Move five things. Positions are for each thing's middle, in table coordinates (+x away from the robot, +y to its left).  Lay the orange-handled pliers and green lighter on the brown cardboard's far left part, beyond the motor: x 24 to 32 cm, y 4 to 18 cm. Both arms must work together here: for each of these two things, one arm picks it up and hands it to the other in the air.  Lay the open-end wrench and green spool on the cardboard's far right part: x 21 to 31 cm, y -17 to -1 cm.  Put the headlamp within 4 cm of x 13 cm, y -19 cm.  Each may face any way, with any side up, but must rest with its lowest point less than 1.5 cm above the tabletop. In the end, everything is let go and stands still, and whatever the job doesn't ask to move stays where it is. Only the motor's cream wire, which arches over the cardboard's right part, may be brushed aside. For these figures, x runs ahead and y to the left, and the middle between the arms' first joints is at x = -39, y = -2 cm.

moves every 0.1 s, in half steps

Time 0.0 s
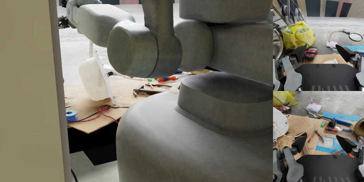C519 R535565556448557563577500564092e640511445 L431526530464524590593498538093e503523383

L516498486504500502488
L532496469505498503488
L546504454508498502490e512468425
L551500450510498503500e500460412
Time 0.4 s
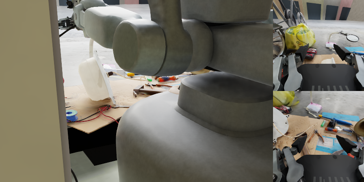C519 R535565556448557563577500564092e640511446 L437526523462518591592498539081e506519374

L553508449507498504500
R490506488500496500460e516494517 L546516450507498504500
R481510479498490499460e521492524 L535530446505498503500e493456431
R477514475499488497460 L530542441504498500500e476454429
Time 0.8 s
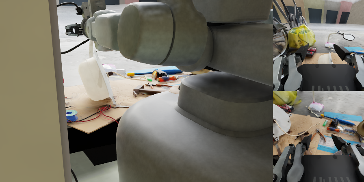C519 R533566554446558561575500567059e642510448 L445528513460512591591498541080e508511360

R485508486501492498469 L523532465
R476514472498488499481 L512542468493498496500
R465520459498480499490 L505548460487498495500e479472467
R454524449497476496500e516494535 L505560451483498494500e474466459
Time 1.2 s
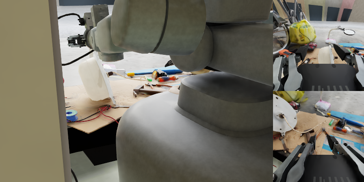C519 R527569547440559554567500574035e644509451 L447538505459518589591498542080e505506353

R473518470499486497500 L504536471489500494500
R470516467499486497500 L499538475489498494500
R462524456499480497500 L493550470487498495500
R453526447496476498500 L490564459483498494500e486484484
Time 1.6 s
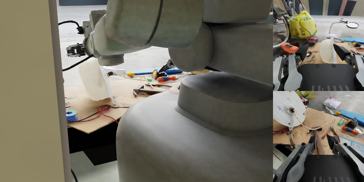C519 R520573538434560545557500582035e645509456 L447547499459527587590498543080e503502349

R472518467498484499500 L492546471489498494500e484488487
R472518467499484497500 L490544475489498494500
R462524456499480497500 L489556469486498493500
R453526447497476496500e494506542 L486566461483498494500
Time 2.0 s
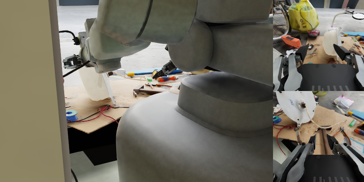C519 R513577530430562535545500589035e644510461 L445557493459537584590498544080e501501347

R470518467499484497500e498502535 L491544473488498496500
R472518467499484497500 L492544476489498494500
R463524454497480496500 L489556469488498494500
R455526448497476496500 L486566461483498494500
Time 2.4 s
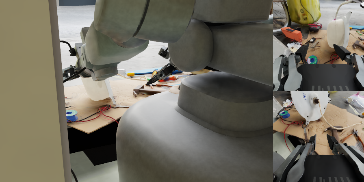C519 R506581521427564525532500595035e642512467 L443567487460546579589499546080e500500347

R469518468498486499500 L491546473488498496500
R471518469498486499500 L491540478491498495500
R469518464499484497500 L490546475489498494500
R466516465499484497500 L489544474488498496500
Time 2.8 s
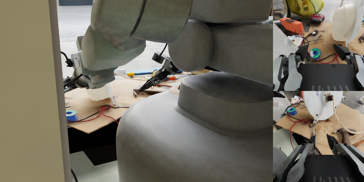C519 R499585514425565516522501598035e639514471 L441576482461553575588499547080e499500347

R473514470498486499500 L490534479491498495500
R480512478498490499500 L492528485493500496500
R486510484500492500500 L493522487495500497500
R485508486500494500500 L495518488
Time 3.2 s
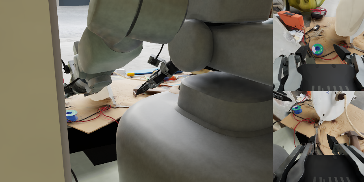C519 R496587510425565511515502599035e636515474 L440581479462557572588499547080e498500347

R489508487501494498500 L496516491496500498500
R489506487e493502519 L497516492
R489506490498496499500e494500520 L497512494496500500500
R491508491498494499500 L497514492
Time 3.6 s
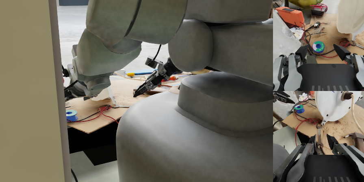C519 R493588507425566507511502599035e635515476 L440584477462560571588500547080e498500347

R493506492 L496512495496498498500
R497504494 L497508496
R497502496
hold
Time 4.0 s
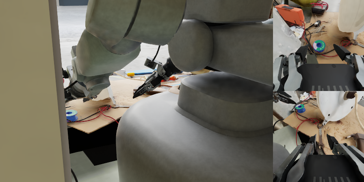C519 R493589506425566506510502599035e634516477 L440586477462561570588500548080e497501348

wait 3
R491514500 L494516503496500498500
R484528501 L486534509491500495500
R480538499 L484544514489500494500
R481540502 L486544518489502494500
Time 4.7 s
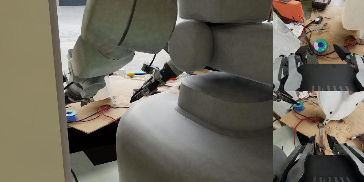C519 R490593506425566506510502599035e631517477 L437591478463565566587500548080e495504351

R484536501 L491540518495502497500
R487530503 L492532516
R492520503 L498526508
R494514503 L499518506
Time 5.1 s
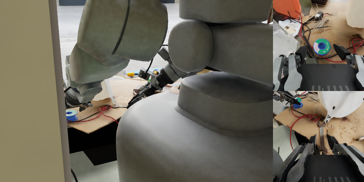C519 R487599506425566506510502599035e627519477 L435597481464567565588500548080e493508356

R496508503500500500466 L501510503498500499460
R500504500501500498466 L502506501500500500460
R503502499501500498475 L502502501500500500460
R501502498500500500488 L503504499500500500460
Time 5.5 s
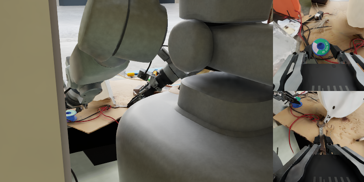C519 R487599506425566507510502599013e626520477 L435598482464567565588500548055e493509356

R501502498500500500488 L503502499500500500460
R501502498500500500488 L503504499498502499460
R510494489 L505488496500502500490
R517484480 L508474493502500501490
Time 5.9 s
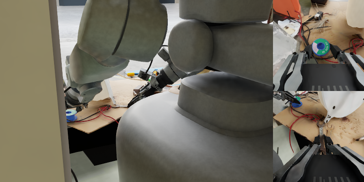C519 R488599505425566507510502599013e627519476 L435596481464567565588500548055e493508355

R515460479500500504490 L512452490511500506490
R507440486500500509490 L512438490518500509490
R503440495501500507490 L511448488516502508490
R501450498502500505490 L509458491512502506490
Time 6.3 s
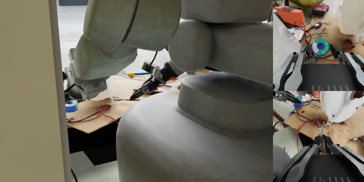C519 R489589503422563507510502599013e632517475 L437586479461558572588500548055e497503350

R500472500 L505478496504500505490
R502490501 L503494499
hold
hold
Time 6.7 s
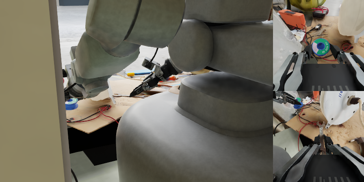C519 R489587503422562507510501599013e633516475 L437584479460557572588500548055e498502348

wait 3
R497484514500504504490
R492468528501506507490
R489452544503508508490
R486444549502510510490
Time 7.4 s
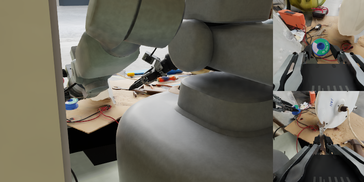C519 R488581508420559511515502599013e634516475 L437584479460557572588500548055e498502348

R487442552503510511490
R487444552503510511490
R485444551503510511490
R484440553503510511490
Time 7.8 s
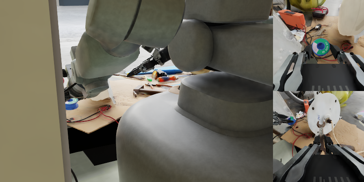C519 R486570518417553518522502598013e634516475 L437584479460557572588500548055e498502348

R487458534501506507490
R489464539503506506490
R489462553503510508490
R487452565503512511490
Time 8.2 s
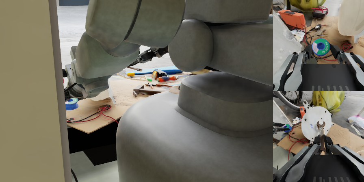C519 R485564526416549522526502596013e632517475 L437584479460557572588500548055e498502348

R490466542503506508490
R492478546502506505490 L500486504504502502490
R493484562500508504490 L498474508505502503490
R493484580500510504490 L496468507507502504490
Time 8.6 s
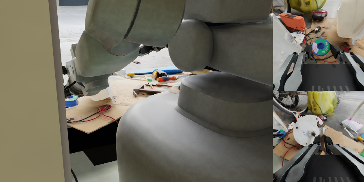C519 R483558538415545528532503595013e629518477 L437581480460554574588500547055e498501348

R496492552501506503490 L496480503
R499506549499506497490 L497468505507500504490
R499518558497508494490 L497448514511502506490
R501518577497512492490 L495436518512502506490
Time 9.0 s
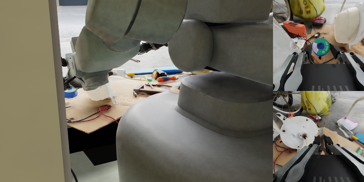C519 R483560549418548532538503593013e625519481 L437572483459548578588500547055e498500347

R499512549498508495490 L496460512507502504490
R501520546497506496490e487498529 L504458513509502505490
R504534554497508494490e483498534 L509446518512502506490
R508542567498510490490 L513434523514502507490
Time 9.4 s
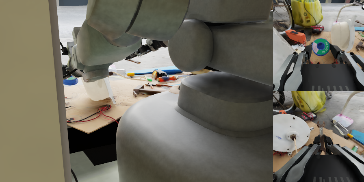C519 R484565560422552535543503590013e621519486 L438562487458540582589500546055e499499346

R503528542498506495490 L509460514509500505490
R502528539497506496490 L517464515504502502490
R503536551497508494490 L527456521502504501490
R505542565497510494490 L534440531505504503490
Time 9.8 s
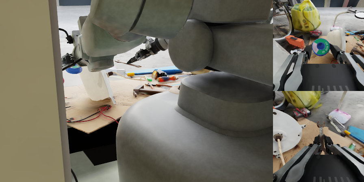C519 R485572569426556538548503588013e616520490 L441553491459536584590500544055e500498345

R502526544497508496490 L524462519
R504530540498508495490 L532470521503502499490
R502538548497508494490e475496532 L544466525502504501490
R506546559496510491490e469492538 L553456532506506501490
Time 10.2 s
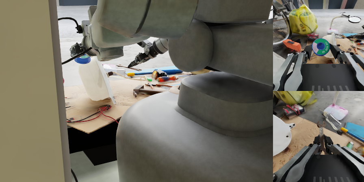C519 R486579578431560541553503585013e611520494 L449546496460534585591500542055e501499346

R506546553497508492490 L553464536506504501490
R504544545497508494490 L556474540504504502490
R502544539497508494490 L558476544504504502490
R500540534498506495490 L556488545501504498490
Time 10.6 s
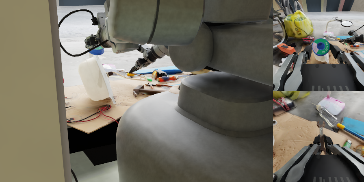C519 R487588587436564543558503582013e605519499 L460541504462531587592501540055e504503350

R501538528498506495490 L557500547497506496490
R501538523498506495490 L554502548496504498490e491532536
R499532515e485492519 L551512549496504498490e484534539
R498528508e493492519 L553522550496506498490
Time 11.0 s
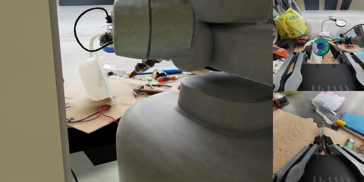C519 R487594590439565545560502580013e601519501 L471541514466534588593500537055e503509357

R502518505e495496509 L528520528e480520526
R503508504e496498503 L510510507e462506508
R496506503 L515512514496502500490
R494506503e493498505 L517510515e477512518
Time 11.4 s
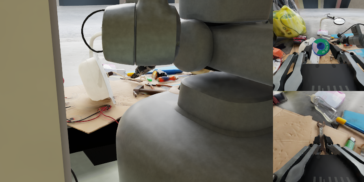C519 R488597591440566545561502579013e601518502 L475543518467536587594500535055e499512361

R495504502e495498504 L508506506e464504508
R495504502 L513514514
R496502503e496498503 L515512514e480510517
Re496498503 L508508506e466502509
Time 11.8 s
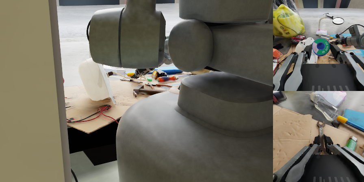C519 R488598591440566545561502580013e600518502 L477544520467536587594500535055e494514364

R496504503 L511512513496502498490
R496504503500500500518 L513512514
R496502500500500500518 L506508505
R496500500500500500516 L501506498
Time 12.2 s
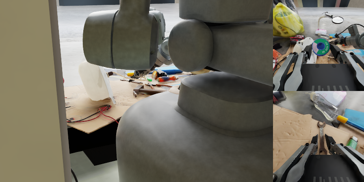C519 R488599591439566545561502579026e600518502 L478545522468537587594500535055e492515366

R497500501500500500507 L501504498
L501504498
L501504498
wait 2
R502480496
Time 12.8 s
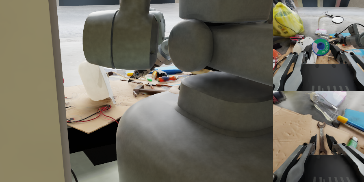C519 R488598591440566545561502579030e601518502 L478546522468537587594500535055e492515366

R506460492
R515440488503490506500
R523434485507482513500
R527450491506486510500
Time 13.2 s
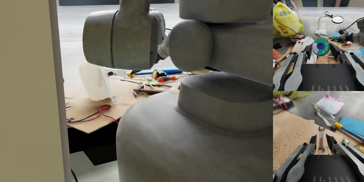C519 R490589589434562542555502583030e608517502 L479546521468537587594500535055e492515366

R525462486504488509500
R523466481503486511500e554480505
R530474486504488509500e553480507
R524480488503488506500
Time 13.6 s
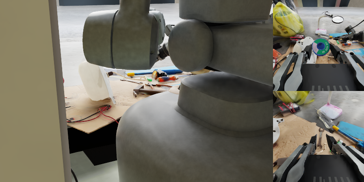C519 R496581587426556537547503588030e619513503 L479546521468537587594500535055e492515366

R514486485502490505500
R516490490503494504500
R514492489501494503500
R514492491501494503500 Le488500501
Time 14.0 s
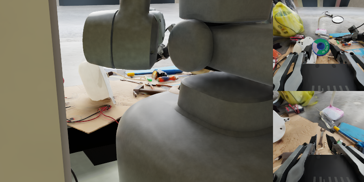C519 R498579585423554534542504590030e624511503 L479546521468538587594499534055e492515366

R512490495503496504500 Le487500503
R513492493501496503500 L498498504
R512494490501496503500 L498498504
R508494497
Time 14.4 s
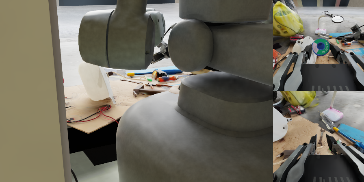C519 R500577584421552533540503591030e626510503 L479546521468538587594500534055e490515366

R502500496
R501498498
R501498498
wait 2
R497494496499498502500e499502497
R491484495503494504500e495510488
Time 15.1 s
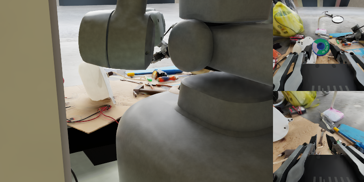C519 R500576584420551532539503592030e626511502 L479546522468537587594500534055e490515366

R483472494505492507500e485520477
R480464490506490510500e476530463
R491464491507488508500e471534451
R510470494508490506500e467538442
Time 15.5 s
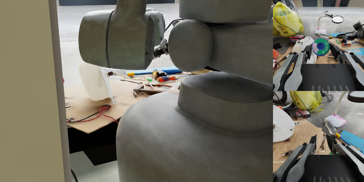C519 R498570581415546527530499595030e621516495 L479546522468537587594500534055e490515366

R530484495506494501500e465538432
R552508491502496496500e463536427
R573528486499498493500e462530426
R591546480495500488500e464526425
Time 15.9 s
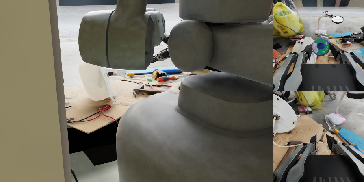C519 R510574578416550523525496597030e614523481 L479546522468537587594500534055e490515366

R601560469489502487500e465520428
R602562465487504486500e469516434
R593560460487506486500e476510442
R571546462489506490500e483506455
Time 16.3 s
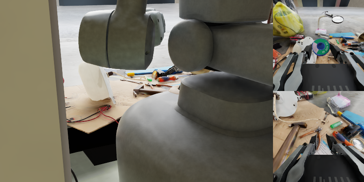C519 R529586570423560520527502596030e608526469 L479546522468537587594500534055e490515366

R544528476492504494500e489504474
R516510490e493502492
hold
hold
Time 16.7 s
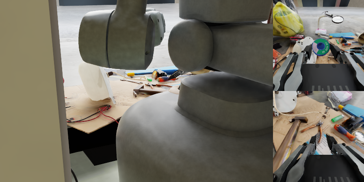C519 R533589568424562519528504596030e607526466 L479546522468537587594500534055e490515367

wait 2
L499506506e498504508
L492528528495498497490e496518534
L486554553488494494490e495536571
L485568582484492492490e491546605
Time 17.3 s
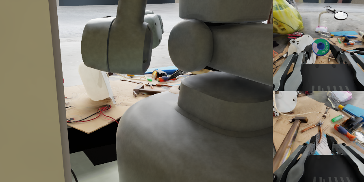C519 R533589568424562519528504596030e607526466 L477553529467543584593498537055e490520377

L491574605480494490490e487546635
L496568622479496489490e484538654
L502552632478500491490e480524665
L509532631479502493490e479508667
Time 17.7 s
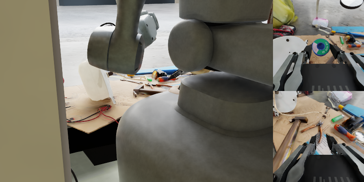C519 R533589568424562519528504596030e607526466 L477565554470558576592496540055e487526407

L512512621479504496490e481492655
L515500602482506500490e485482634
L509492579486506502490e488480602
L506498546490504502490e493484562
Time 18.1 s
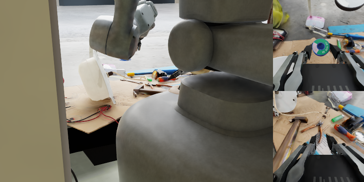C519 R533589568424562519528504596030e607526466 L480564572473566570593499537055e484524431

L501500516e497494523
L500506500
L499504497
L499504497
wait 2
L505516507
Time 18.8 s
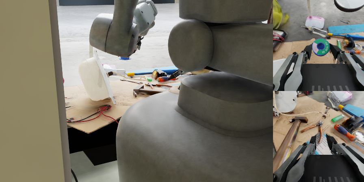C519 R533589568424562519528504596030e607526466 L480565575473567569593500536055e483523434

L510532516
R493508501e526494511 L493548521
R485518503499500497500e528494516 L471558521e452480527
R488530498497500492500 L457562518499498502490e441474531
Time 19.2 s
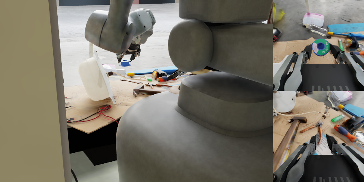C519 R531591569425563520528504596030e610526468 L479574579474567569593499536055e479521438

R479528501497502494500 L455562517
R475526505498502495500e506498519 L466566514
R480522503e514496521 L470554509e476482526
R487524503 L477554506497498501490e476480528
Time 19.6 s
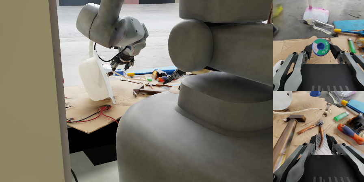C519 R527595569427565520530504595030e610525471 L472585582473567569593499537055e474517443

R486524506 L479556510
R485518503 L487558503
R488514501e514494516 L492550498
R495508502500500500470e525492517 L496532500
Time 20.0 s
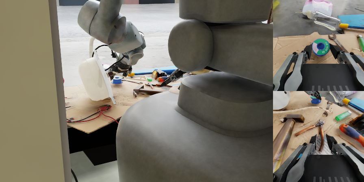C519 R524598570427565520530504595026e610525473 L470595583472567568593500537055e474516446

R504506502499500497470 L497522501e490490515
R502504501501500498479 L499508502500500500520e487490511
R500502500500500500490 L495500502501500503520
R500502500500500500490 L496502500500500500518
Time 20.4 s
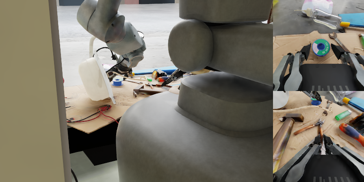C519 R525598570427566520530504595011e612525474 L470597583472567569593500537069e473515448

R501502498500500500490 L498502499500500500508
hold
hold
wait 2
R509492496 L500486496
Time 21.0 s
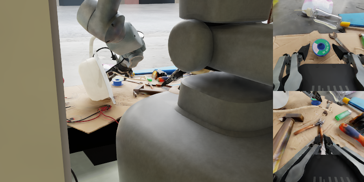C519 R525598570427566520530504595011e612525474 L470597583473567569593500537074e473515448

R517480493 L502470492
R523458494503500504490e539490489 L506450488
R523440499505500507490e545488487 L511436488
R519448498503500506490 L510442489e466494483
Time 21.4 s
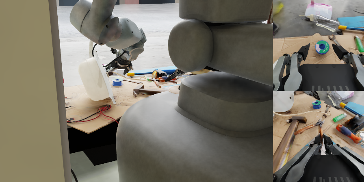C519 R529591568425563521530504595011e619523471 L470588580472568568593500538074e469515443

R507456499 L510450494504500500500e467490490
R504472502 L505472498
R500486504 L508488502
R499496502 L504498502
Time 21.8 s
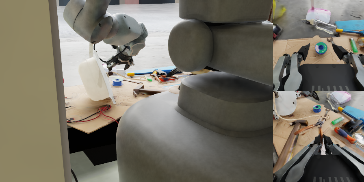C519 R530587568425562521530504595011e620523470 L471584579472566569593500538074e465514442

hold
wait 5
R484482505504498502490 L506490492493504501460
R469466509507498504490 L510482485487506500460
R446456513509498505490 L514466485485506499467
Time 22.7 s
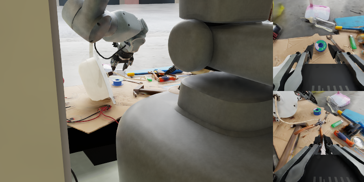C519 R526583569424561522529502596011e619523470 L473582576473572565594503535042e464513443

R435458512508498506490 L515462483482506500485e468474519
R431458512510498507490 L515460483482508500500e460466525
R429470511509498505490e483502520 L511458483483510502500
R424480508509498505490e483502525 L515462479481510502500
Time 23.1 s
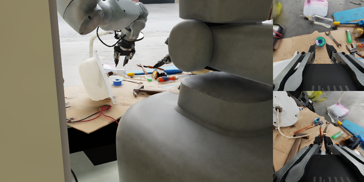C519 R512576571421557525529498596011e614524473 L475576571477580555595508529033e458508447

R425486506509496505490 L517464480479508501500e475468527
R452494502505498503490 L509470491488506501500e470464527
R452498502505498503490 L502472492489506503500
R448502505507498504490e487500520 L503482477486506502500
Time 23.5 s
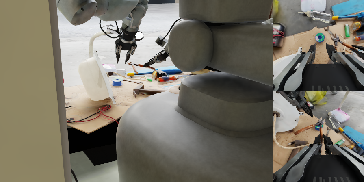C519 R502575572420553526527494596011e610525476 L478571568479586546596511524033e454502452

R443500502506498505490e489498526 L505472487488506501500e459444531
R457504500 L499478488490506502500e463446528
R470504502504498500490 L497482492492504503500
R471500503 L498488490495504502500
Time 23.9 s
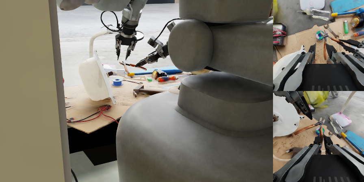C519 R493575572419551527526491596011e608525479 L478567565480589540597513521033e448493457

R476500503e502496519 L501490494495504502500e480464517
R480500503502500501490e508494520 L498490495e478458520
R486504502 L493490496496502503500
R486504502504500502490 L495494493
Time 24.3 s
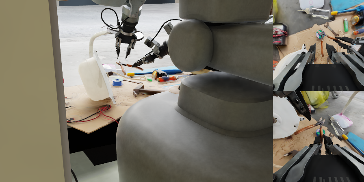C519 R490575572418551527526491596011e608524481 L478566564480590538597514519033e445488459

R483500502 L498494495496502500500e486464515
R483500502e504496518 L501494494e481454519
R489498503e509494518 L495492502
hold
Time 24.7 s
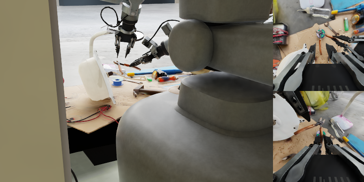C519 R487575572418550528526490596011e608524483 L478565563480591536597515518033e443482462

hold
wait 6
L496512500
L492526503
L487536504498498499500e501480516
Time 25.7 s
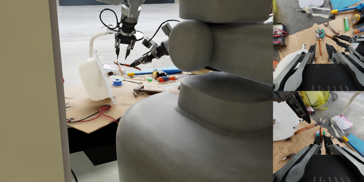C519 R487575573418550528526490596011e608524484 L478568563481591536598513517033e443481462

L488536505e500470522
L484524510
L489522508501498503500
L493516505e502480517
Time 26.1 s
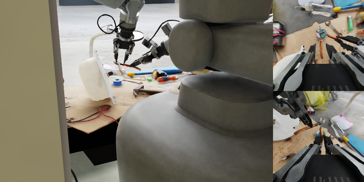C519 R487575573418550528526490596011e608524484 L476573565481591536597513518033e443478465

L496516503e501472521
L490510506
L493512505
L495514504
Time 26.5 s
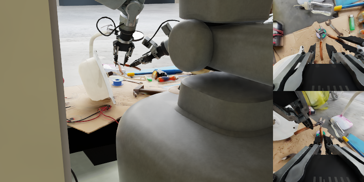C519 R487575573418550528526490596011e608524484 L475575566480591536597514518033e443475467

L495514504e505482516
L497510501500498500468e503480515
L494500503499500502468
L496500503499500502477
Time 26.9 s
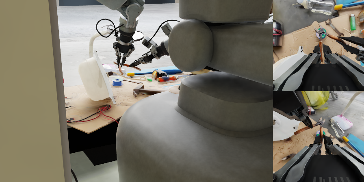C519 R487575573418550528526490596011e608524484 L475576566481591536597513518011e444473469

L497500501499500502491
L496500500500500500490
L496500500500500500490
hold
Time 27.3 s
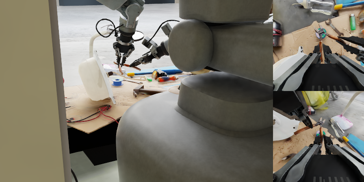C519 R487575573418550528526490596011e608524484 L476577566481591536597513518011e444472469

hold
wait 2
R500500500500500500522
R500500500500500500522
R500500500500500500519
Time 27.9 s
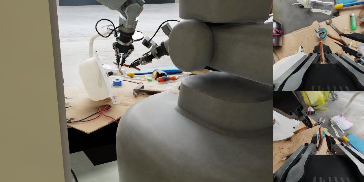C519 R487575573418550528526490596025e608524484 L475577566481592535597513518011e444472469

R500500500500500500507
hold
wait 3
R514486494
R529474488
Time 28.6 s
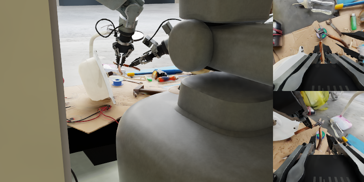C519 R488574573418549528526490596032e609524483 L475577566481591535597514518011e444472469

R549476496498512499540 L486504513502504501490
R557482507494524499540 L473510526504510500490e498478508
R551494515492528498540 L452518536506514501490e495474509
R541500521494528499532e511502470 L440520541507518504490
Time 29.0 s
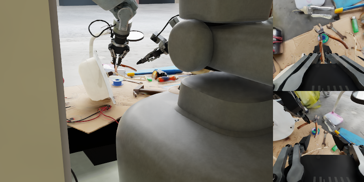C519 R499570576424552540542493590076e614524475 L469579572484590541599513510011e443469470

R532504517495524502520e510500480 L446518535505516503490
R532512517494522499511 L445518532504516500490
R533516519492524498500 L440520534506518501490
R531512523494524499500 L430520531505516503490
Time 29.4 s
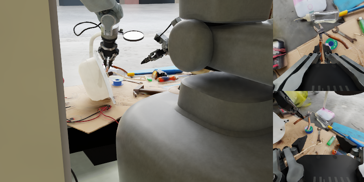C519 R505572580431554549555495583092e613525472 L460582579489588546599513498011e443468471

R531514523494524499500e495502488 L428520521502516501490
R532518525494524499500e497502494 L425516515499516502490
R529518522494522499500 L420514511498514504490
R527520521491524500500 L425510493494514503490
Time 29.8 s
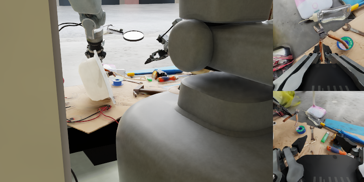C519 R513574587442556559571498571092e610526469 L446586582495588547598514484011e444467472

R530522525492526498500 L428506474487514504490
R527522525494524499500e492502507 L429502468484514505490
R528520528494524499500e496500516 L433500459484514505490
R532524530493526496500 L442500450482514504490
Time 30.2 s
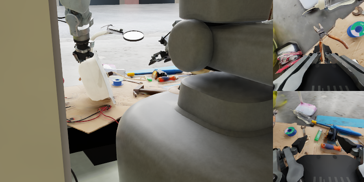C519 R519578593453559566581500558092e607526469 L435587576497592539595514473011e444464473

R524520524492522498500 L452502453485512503490
R525520526493524501500e481502515 L454508454486512502490
R537524537492532498500e480500521 L455514448483514502490
R522518523495518497500 L466510465489508503490
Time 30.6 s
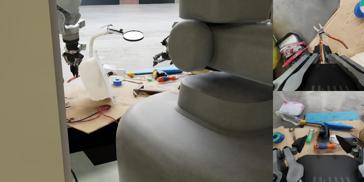C519 R526581600468563571592502540092e602527472 L425588565498596527591512461011e444463473

R508512511496512500500 L482518475492508503490
R516516513496514500500 L489532469490510502490
R509512509496510500500e514496525 L488540471493506501490
R504506502e535492532 L496538482
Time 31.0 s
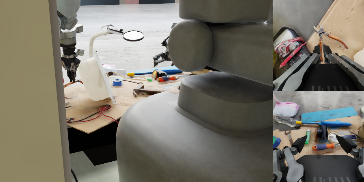C519 R528583602474565572595503532092e600527474 L423594561499597523589511456011e446466474

L500526491
R497502496 L501520494
Re518496514 L500510496498498499519
Re518496514 L500506496497498501518
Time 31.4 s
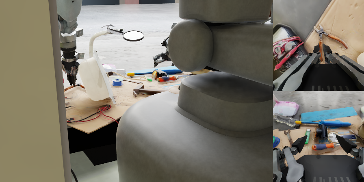C519 R528584602474565571595503532092e604526477 L423597560499598522589511456017e448469474

L500502496500500500516
L502504496500500500506
L501504494
L504502497
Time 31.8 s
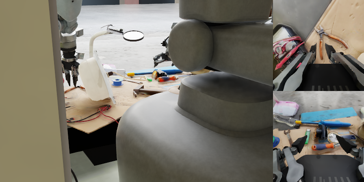C519 R528583602474565571595502533092e605526478 L422597560498597522589512456028e448469474

L504504497
L502502496
L500490500
L499476502
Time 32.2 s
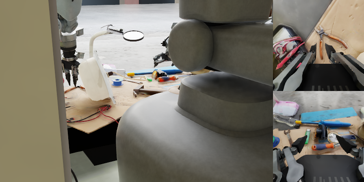C519 R528583602474565571595502533092e605525478 L422595561498597522589512456028e447468474

Re523492521 L496466507
Re531490527 L499470506
L504478502
L501482498
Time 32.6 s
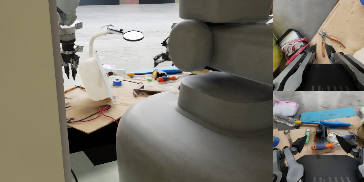C519 R528583602474565571595502532092e609524481 L421589563498597522589512456028e445463474

L501490498
Re522490523 L503492499499500497500
Re526488527 L502492496
L498488499
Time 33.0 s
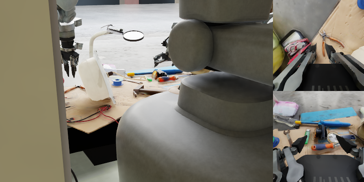C519 R528583602474565571595502532092e612523484 L421586563498597523589512456028e444462474

L499488497
L501492498
Re511494513 L502498496
Re511494513 L503502495
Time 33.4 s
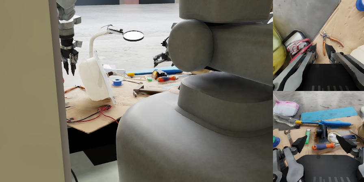C519 R528584602474565571595503532092e613522485 L421584564499597523589511456028e444460474

L503502495
L502502496
L500504496
L500504496
L501504494
L501504494
L503504495
L503504495
L503504495
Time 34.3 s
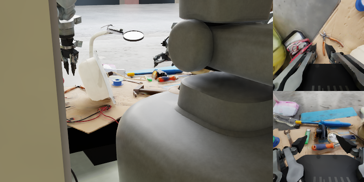C519 R528583602474565571595502533092e613522486 L421584564499597522589511456028e444460474

L500504496
L500502496
L499502497
R494518512498498499500 L499502497
R489534526496498498500
R491546531493498496500 L502504496
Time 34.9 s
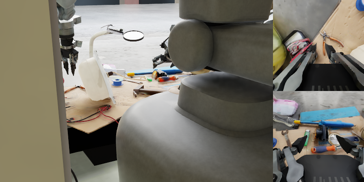C519 R527586605473566571594502533092e611522489 L420584564499597522589511456028e444460474

R489550530492498498500 L502504496
R492544525 L502504496
R494540520e485490533 L502502496
R494530511e492490528
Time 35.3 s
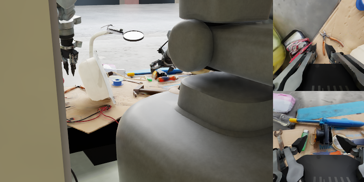C519 R524595610473568568594503534092e606520495 L421585563499597522589511456028e444460474

R502520510
R502510505499500497460
R502506501498500499460
R498502499500500500460
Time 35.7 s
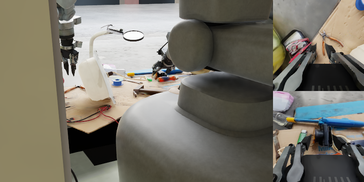C519 R524596611474568568594502534059e606520498 L421585563499598522589511456028e444460474

R499504497500500500460
R501504498498500499460
R504504497498500499460
R504504497498500499460
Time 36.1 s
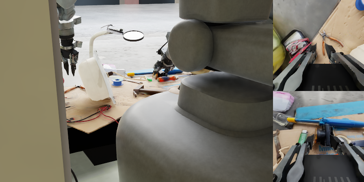C519 R524596611473568568594502534050e606520498 L421585563499598522589511456028e444460474

R504504497498500499460
R501492494
R501478489500500500490
R499458488505500503490
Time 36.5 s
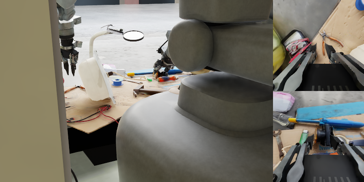C519 R524593610474568568594502534050e607520497 L421585563499598522589511456028e444460474

R498444486507500504490
R496450487505500503490
R495458488505500503490
R498478495e517496502
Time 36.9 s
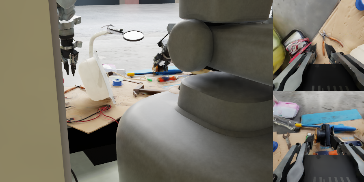C519 R523585608473565571594502534050e610520494 L421585563499598522589511456028e444460474

R502494496e512494506
hold
R497494501
R497494501
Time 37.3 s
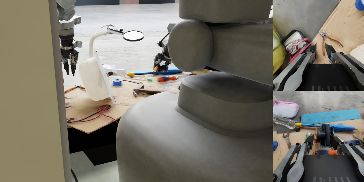C519 R524585608473565571594502534050e612520495 L421585563499598522589511456028e444460474

R499496502
R499496502
R499496502
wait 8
R507502481500496500490 L508496502502508501514
R516504461498492499490 L513494505502516501514
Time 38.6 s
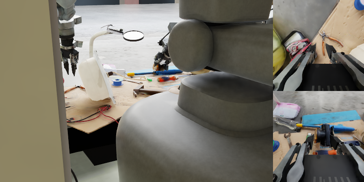C519 R524584606472565571593502536050e614519494 L421584563499597523587512453035e443459474

R520512436496490498490 L521490507500522500511
R514510424496488498490 L526488507500524500500
R508508423496488500490 L525488508500522500500
R496506426498488499490 L525488504500524500500
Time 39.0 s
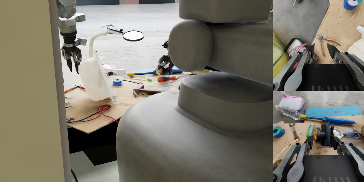C519 R527585593467566567591502542050e623518488 L426582565503597523579512439042e444457475

R480502425498488499490 L527488505500526500500
R473502425496488500490e525492490 L526486507499524502500
R470504433496488498490e517492498 L530486507499528502500
R463506436499486497490 L535484507500534500500e499492502
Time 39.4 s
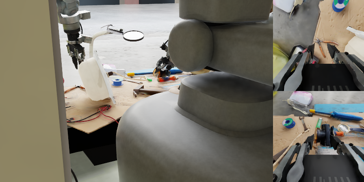C519 R522585580462567564587502550050e627517486 L431579566506597522565513425042e445454477

R469508450498490499490 L523488503500524500500e496498495
R475524460496492500490 L529486506501524498500
R480538465496490498490 L537484503500532500500
R487548473498494499490 L538480504501536503500
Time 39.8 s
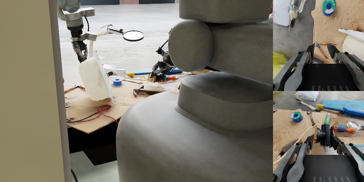C519 R517589572458568560583503555050e627517485 L437576567510597521548514413042e445452477

R497546489 L540480501501538503500
R500536496e494500508 L540482496500538500500
R501526498e496498512 L539480498500538500500e501492503
R502514501499498497540 L538480497499538502500e500492500
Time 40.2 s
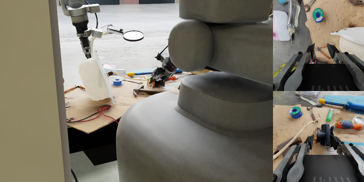C519 R516594571458568560583503555050e626518486 L443572567514597518525514404042e445449478

R504508500499500497540 L542478497500538500500
R501504498500500500537 L539478493500538500500
R502506496498500499520 L539478491499538502500
R503508495498500499506 L538480488499538502500
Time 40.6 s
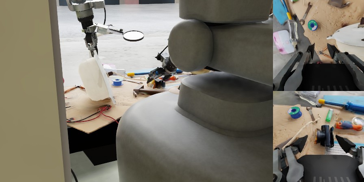C519 R516595572458568560583502556089e626518486 L451568566518597514498515401042e446445479

R503508495 L538480488500538500500e495490497
R504484493 L535480484499538502500e492492494
R506460489 L539478486500536500500
R503438495502506501460 L535482489500532500500
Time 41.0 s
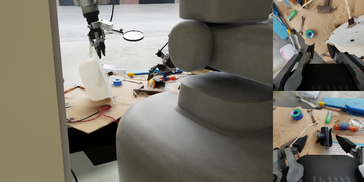C519 R517589572459568561584502555087e626517486 L459563562520598508468514406042e446442479

R500432500505514503460 L525484490502526501500
R495430497507518504460 L522488489500522500500
R482454518505518503475 L519490490500518500500e492506494
R470474545504518505487e445518515 L513494493499514502500e490512493
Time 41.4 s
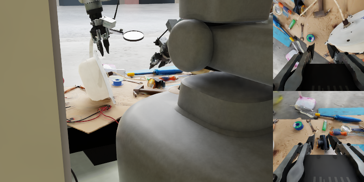C519 R515577575466564568590502544042e622520483 L462560561520598506454514412042e445440479

R471486561507520504494e436516523 L519496494499512497500
R484514553499518497500 L511498497500508500500
R492542532488514494500 L504500500
R502544530488512494500 Le492514494
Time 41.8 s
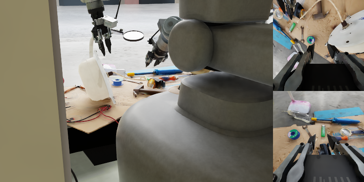C519 R511578584473565571594502534038e611522487 L464560560520598505451514414042e445441478

R504534527491510495500e474496529 Le491518491
R504530518493506496500e484494530 L504502497
R505524516496504495500
R507524508493504496500
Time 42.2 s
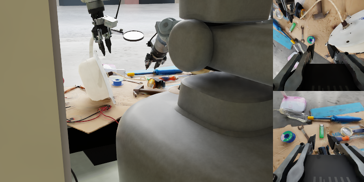C519 R512583589479569569596501529038e607522492 L464560560520598505451515414042e443443477

R503522504493504496500
R503518506495504497500e494492524 Le494516495
R504520505495504497500e497490528 Le493518492
R509518509497504496500 L504502500
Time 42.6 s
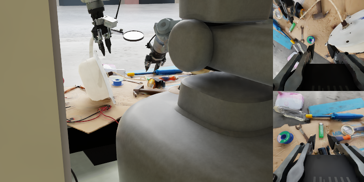C519 R512586591482572567597501526038e605521496 L464560560520598505451514414042e443445476

R504516505
R503512499
R501506498e500496509
R499506497e500496509
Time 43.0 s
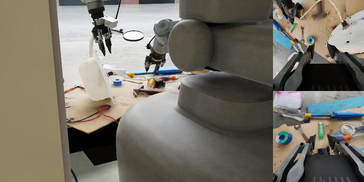C519 R512587591482572567597501525038e604520497 L464560560520598505451514414042e443445476

R503506499
R504506497
R504506497
R504506497
R504506497
R504506497
R504506497
R504506497
R501504498
hold
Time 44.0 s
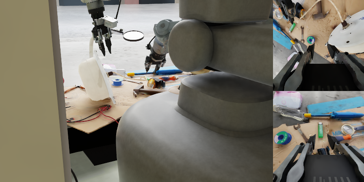C519 R513588591483573567597501525038e604520497 L464560560520598505451514414042e443445476

hold
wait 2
R498516508496500498500
R495530518492500498500
R492534528492500498500
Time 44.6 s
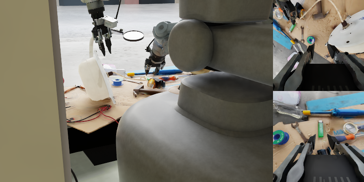C519 R512592593483575564597500525038e602519499 L464560560520598505451514414042e443445476

R493534530494500499500
R494532524e482488531
R496526521e488488528
R498516517
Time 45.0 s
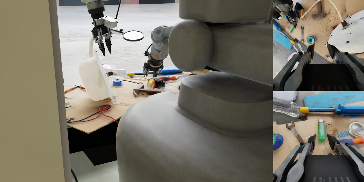C519 R511598597483577562597501525038e599518504 L464560560520598505451514414042e443445476

R500510513
R497504505500500500462
R496500503500500500462
R497500501500500500472
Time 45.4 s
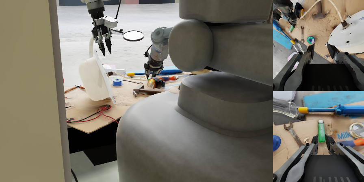C519 R511599598484577562597501525022e598517504 L464560560520598505451514414042e443445476

R497500501500500500479
R497500501500500500479
R498500499500500500479
R497486496
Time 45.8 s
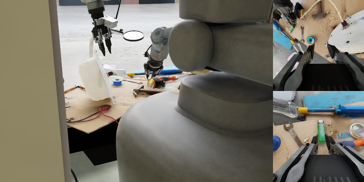C519 R511599598484577562597500525022e598517504 L464560560520598505451514414042e443445476

R496472495
R493452496505500503490
R495442497510500503490e524494506
R496450495508500502490e523494507
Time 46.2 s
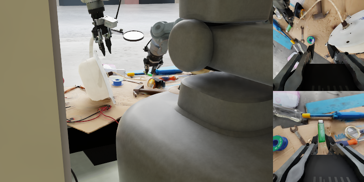C519 R510591597484575565597500524022e600517505 L464560560520598505451514414042e443445476

R492456498505498503490
R493472501
R499488502
hold
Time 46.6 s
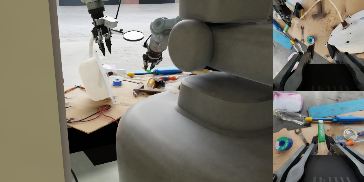C519 R509587597483573566597501525022e602517505 L464560560520598505451514414042e443445476

hold
hold
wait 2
R490496488504494500490
R480494478506488501490
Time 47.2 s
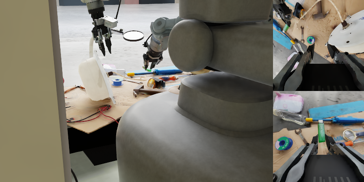C519 R509586596481572567596500527022e603516505 L464560560520598505451514414042e443445476

R462490460508478502490
R453484451512472504490
R448484444513468505490
R449486442512468502490
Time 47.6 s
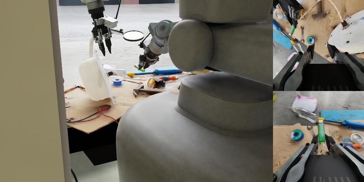C519 R500583586467566567589499546022e608516504 L464560560520598505451514414042e443445476

R466490462508480502490
R464488461507480504490
R457484453512472504490
R467490460508478502490
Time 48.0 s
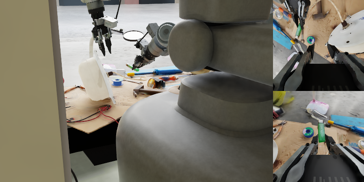C519 R492580578455561565580497559022e612515505 L464560560520598505451514414042e443445476

R467492460508480502490
R454484454512474502490e508498497
R463488463508480502490
R466490462505480503490
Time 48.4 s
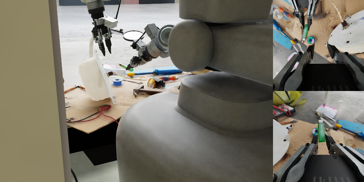C519 R485578571444556561571493570022e613514505 L464560560520598505451514414042e443445476

R459488457510474503490
R466486465510478503490
R472486472508484502490
R473488475506484501490
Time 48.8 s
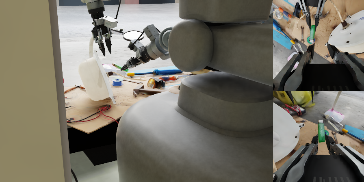C519 R479577563436553556560490579022e614513507 L464560560520598505451514414042e443445476

R473488475505484503490
R480488483505488503490e498502499
R482492486504492502490e497504496
R485496486502494501490
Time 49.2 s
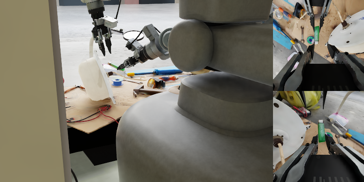C519 R475575560431550552554488583022e614512508 L464560560520598505451514414042e443445476

R487496486504492502490
R486494488504492502490
R488494492504494500490
R488494492504494500490
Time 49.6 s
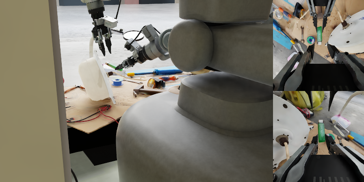C519 R473574557428549550550486585022e614512508 L464560560520598505451514414042e443445476

R492496494
R494496499
R496496503
R497498501
R497498501
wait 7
L502512501
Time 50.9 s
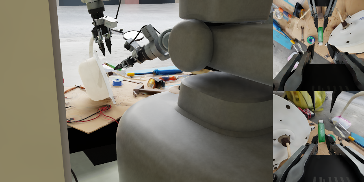C519 R472574557428548549549486586022e614512508 L464560560520598505451514414042e443446476

L506526501
L509536500
L504534500
L502528501e504532500
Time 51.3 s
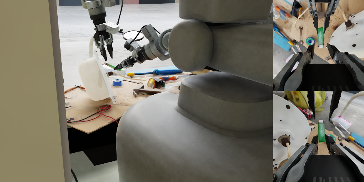C519 R472574557428548549549486586022e614512508 L465566560520598505450514414042e445450477

L502522501e502530496
L506514501
L501510503
L501512503
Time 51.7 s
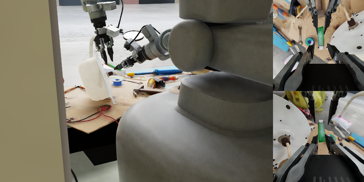C519 R472574557428548549549486586022e614512508 L466569560520598505451514414042e445453477

L504516502
L502516501
L502512501e500520496
L500506500500500500460e498516495
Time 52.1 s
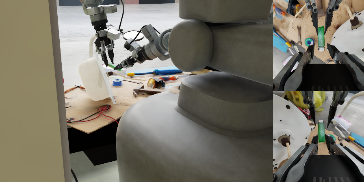C519 R472574557428548549549486586022e614512508 L467572561520598504450514414037e446456477

L502502501499498497460
L497500501500498500468
L498498504503498499479
L499498502501500498478
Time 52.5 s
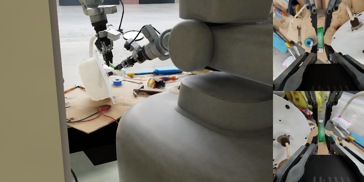C519 R473574557428548550549485586022e614512509 L467573560521598504451514414023e446457477

L499498502500500500478
L498498504
L498498504
L498498504
L498498504
L498498504
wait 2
R498500499498500499521
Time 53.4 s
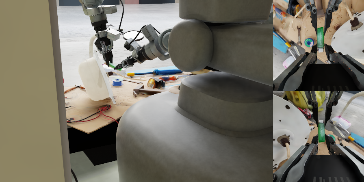C519 R473574557428548550549486586023e614512509 L467572560520598504450514414023e446457477

R498500499498500499521
R498500499500500500518
R500498500502500501507 L504500497
L504500497
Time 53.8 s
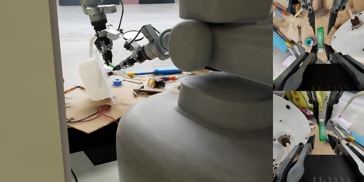C519 R472574557428549549549486586042e614512508 L466572561520598505451514414023e446457477

L504500497
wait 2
R511488492
R522478484
R533464474501500503500 L500494500501494498490
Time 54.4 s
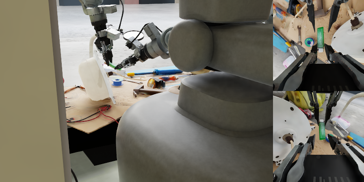C519 R474572555428548550549485586042e616511508 L466572561520598504451514414023e446457477

R540452471502498505500 L497488501501488498490
R530460477 L497488501501490498490
R523452481503500506500 L495486504501484498490
R527442478504500509500 L486484509501474498490
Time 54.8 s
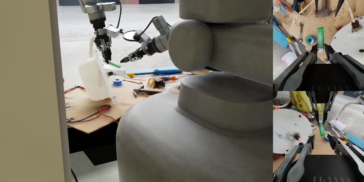C519 R482562550426544550549485586042e626508507 L465569562521597508463516409023e443456475

R522454480503498508500 L486486506500480500490e484508483
R512460490e524494488 L483498507499476497490e489518486
R506458497503500504500e517498489 L481512510499466493490
R503472499 L468520510500462491490
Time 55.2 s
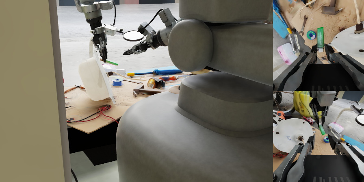C519 R484554548424541550549486586042e631506505 L461569564521597513483517403023e441458472

R502490501 L467520512500462491490
L469522511500464491490
L474522511500464491490
L470524509500462491490
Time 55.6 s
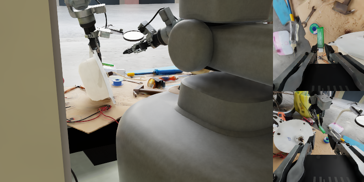C519 R484554547424541550549486586042e631506505 L455573567523595519511517402023e441463470

L470524509500462491490
L473526509500462491490
L475526510499462488490
L475528510499464488490
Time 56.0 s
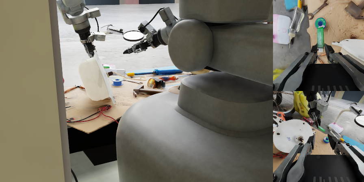C519 R484554548424541550549486586042e631506505 L449577570524593526538515409023e441468468

L472528510500464491490
L476528508500462491490
L478528507500462491490
L478530504500464491490
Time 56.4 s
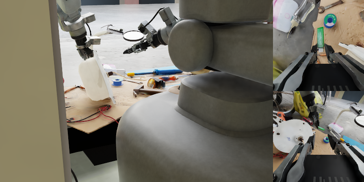C519 R484554548424541550549486586042e631506505 L445582572522592533562513423023e442473467

L479532505498464490490
L480532503498464490490
L484532505500464491490
L488530501500468491490
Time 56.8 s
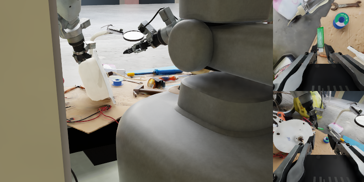C519 R484554548424541550549486586042e631506505 L440588573519591538581508442023e444478465

L492530498500472491490
L496526498499476493490
L498524495498480495490
L505526496500488496490
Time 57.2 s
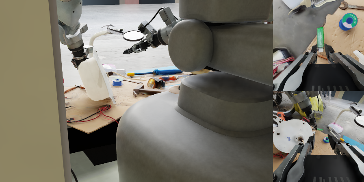C519 R484554548424541550549486586042e631506505 L439593573516590541589504455023e445482464

L508534493
L505530491
L501522494
L499512497499500502517
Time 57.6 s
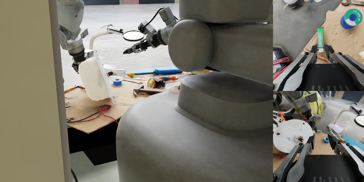C519 R484554548424541550549486586042e631506505 L440597572517589541590503457023e448485465

L502508496500500500517
L502504496500500500514
L502504496500500500506
L504502497
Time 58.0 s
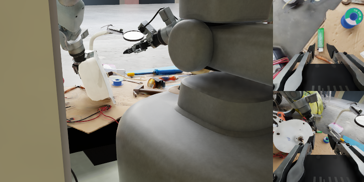C519 R484554548424541550549486586042e631506505 L440598572516590542590504457038e448485464

L504502497
L502504496
L503504499
L501484503
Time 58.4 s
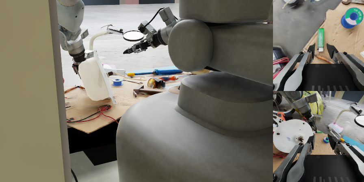C519 R484554548424541550549486586042e631506505 L440597572516590541590504457038e447484464

L499464506497500501500
L497446514
L501448516497502501500
L502458510
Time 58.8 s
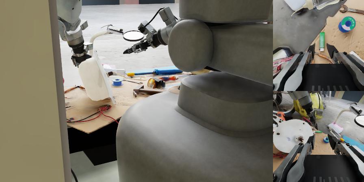C519 R484554548424541550549486586042e631506505 L438588574515591539590503457038e444480464

L501466507
L501478503497502501500
L503482504
L503484504
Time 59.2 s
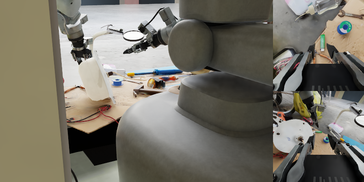C519 R484554548424541550549486586042e631506505 L438583575515591538590503456038e442477464

L502486501
L500488500
L502486501497500501500
L502486501
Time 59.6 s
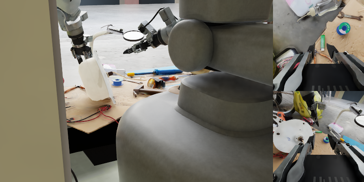C519 R484554548424541550549486586042e631506505 L438580575515591538590503457038e441476464

L504490502
hold
Le498490504
Le498490504
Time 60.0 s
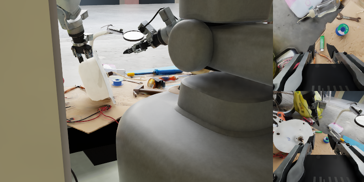C519 R484554548424541550549486586042e631506505 L438579576515592537590503457038e441475465

hold
hold
hold
hold
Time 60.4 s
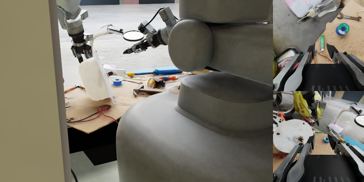C519 R484554548424541550549486586042e631506505 L438579575515592537590503456038e441474465

hold
hold
hold
hold
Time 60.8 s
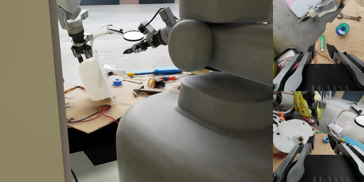C519 R484554548424541550549486586042e631506505 L438579575515592537590503456038e441474465

hold
hold
hold
hold
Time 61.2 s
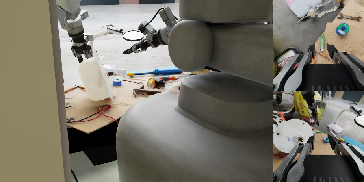C519 R484554548424541550549486586042e632506505 L438579575515592537590503456038e441474465

done
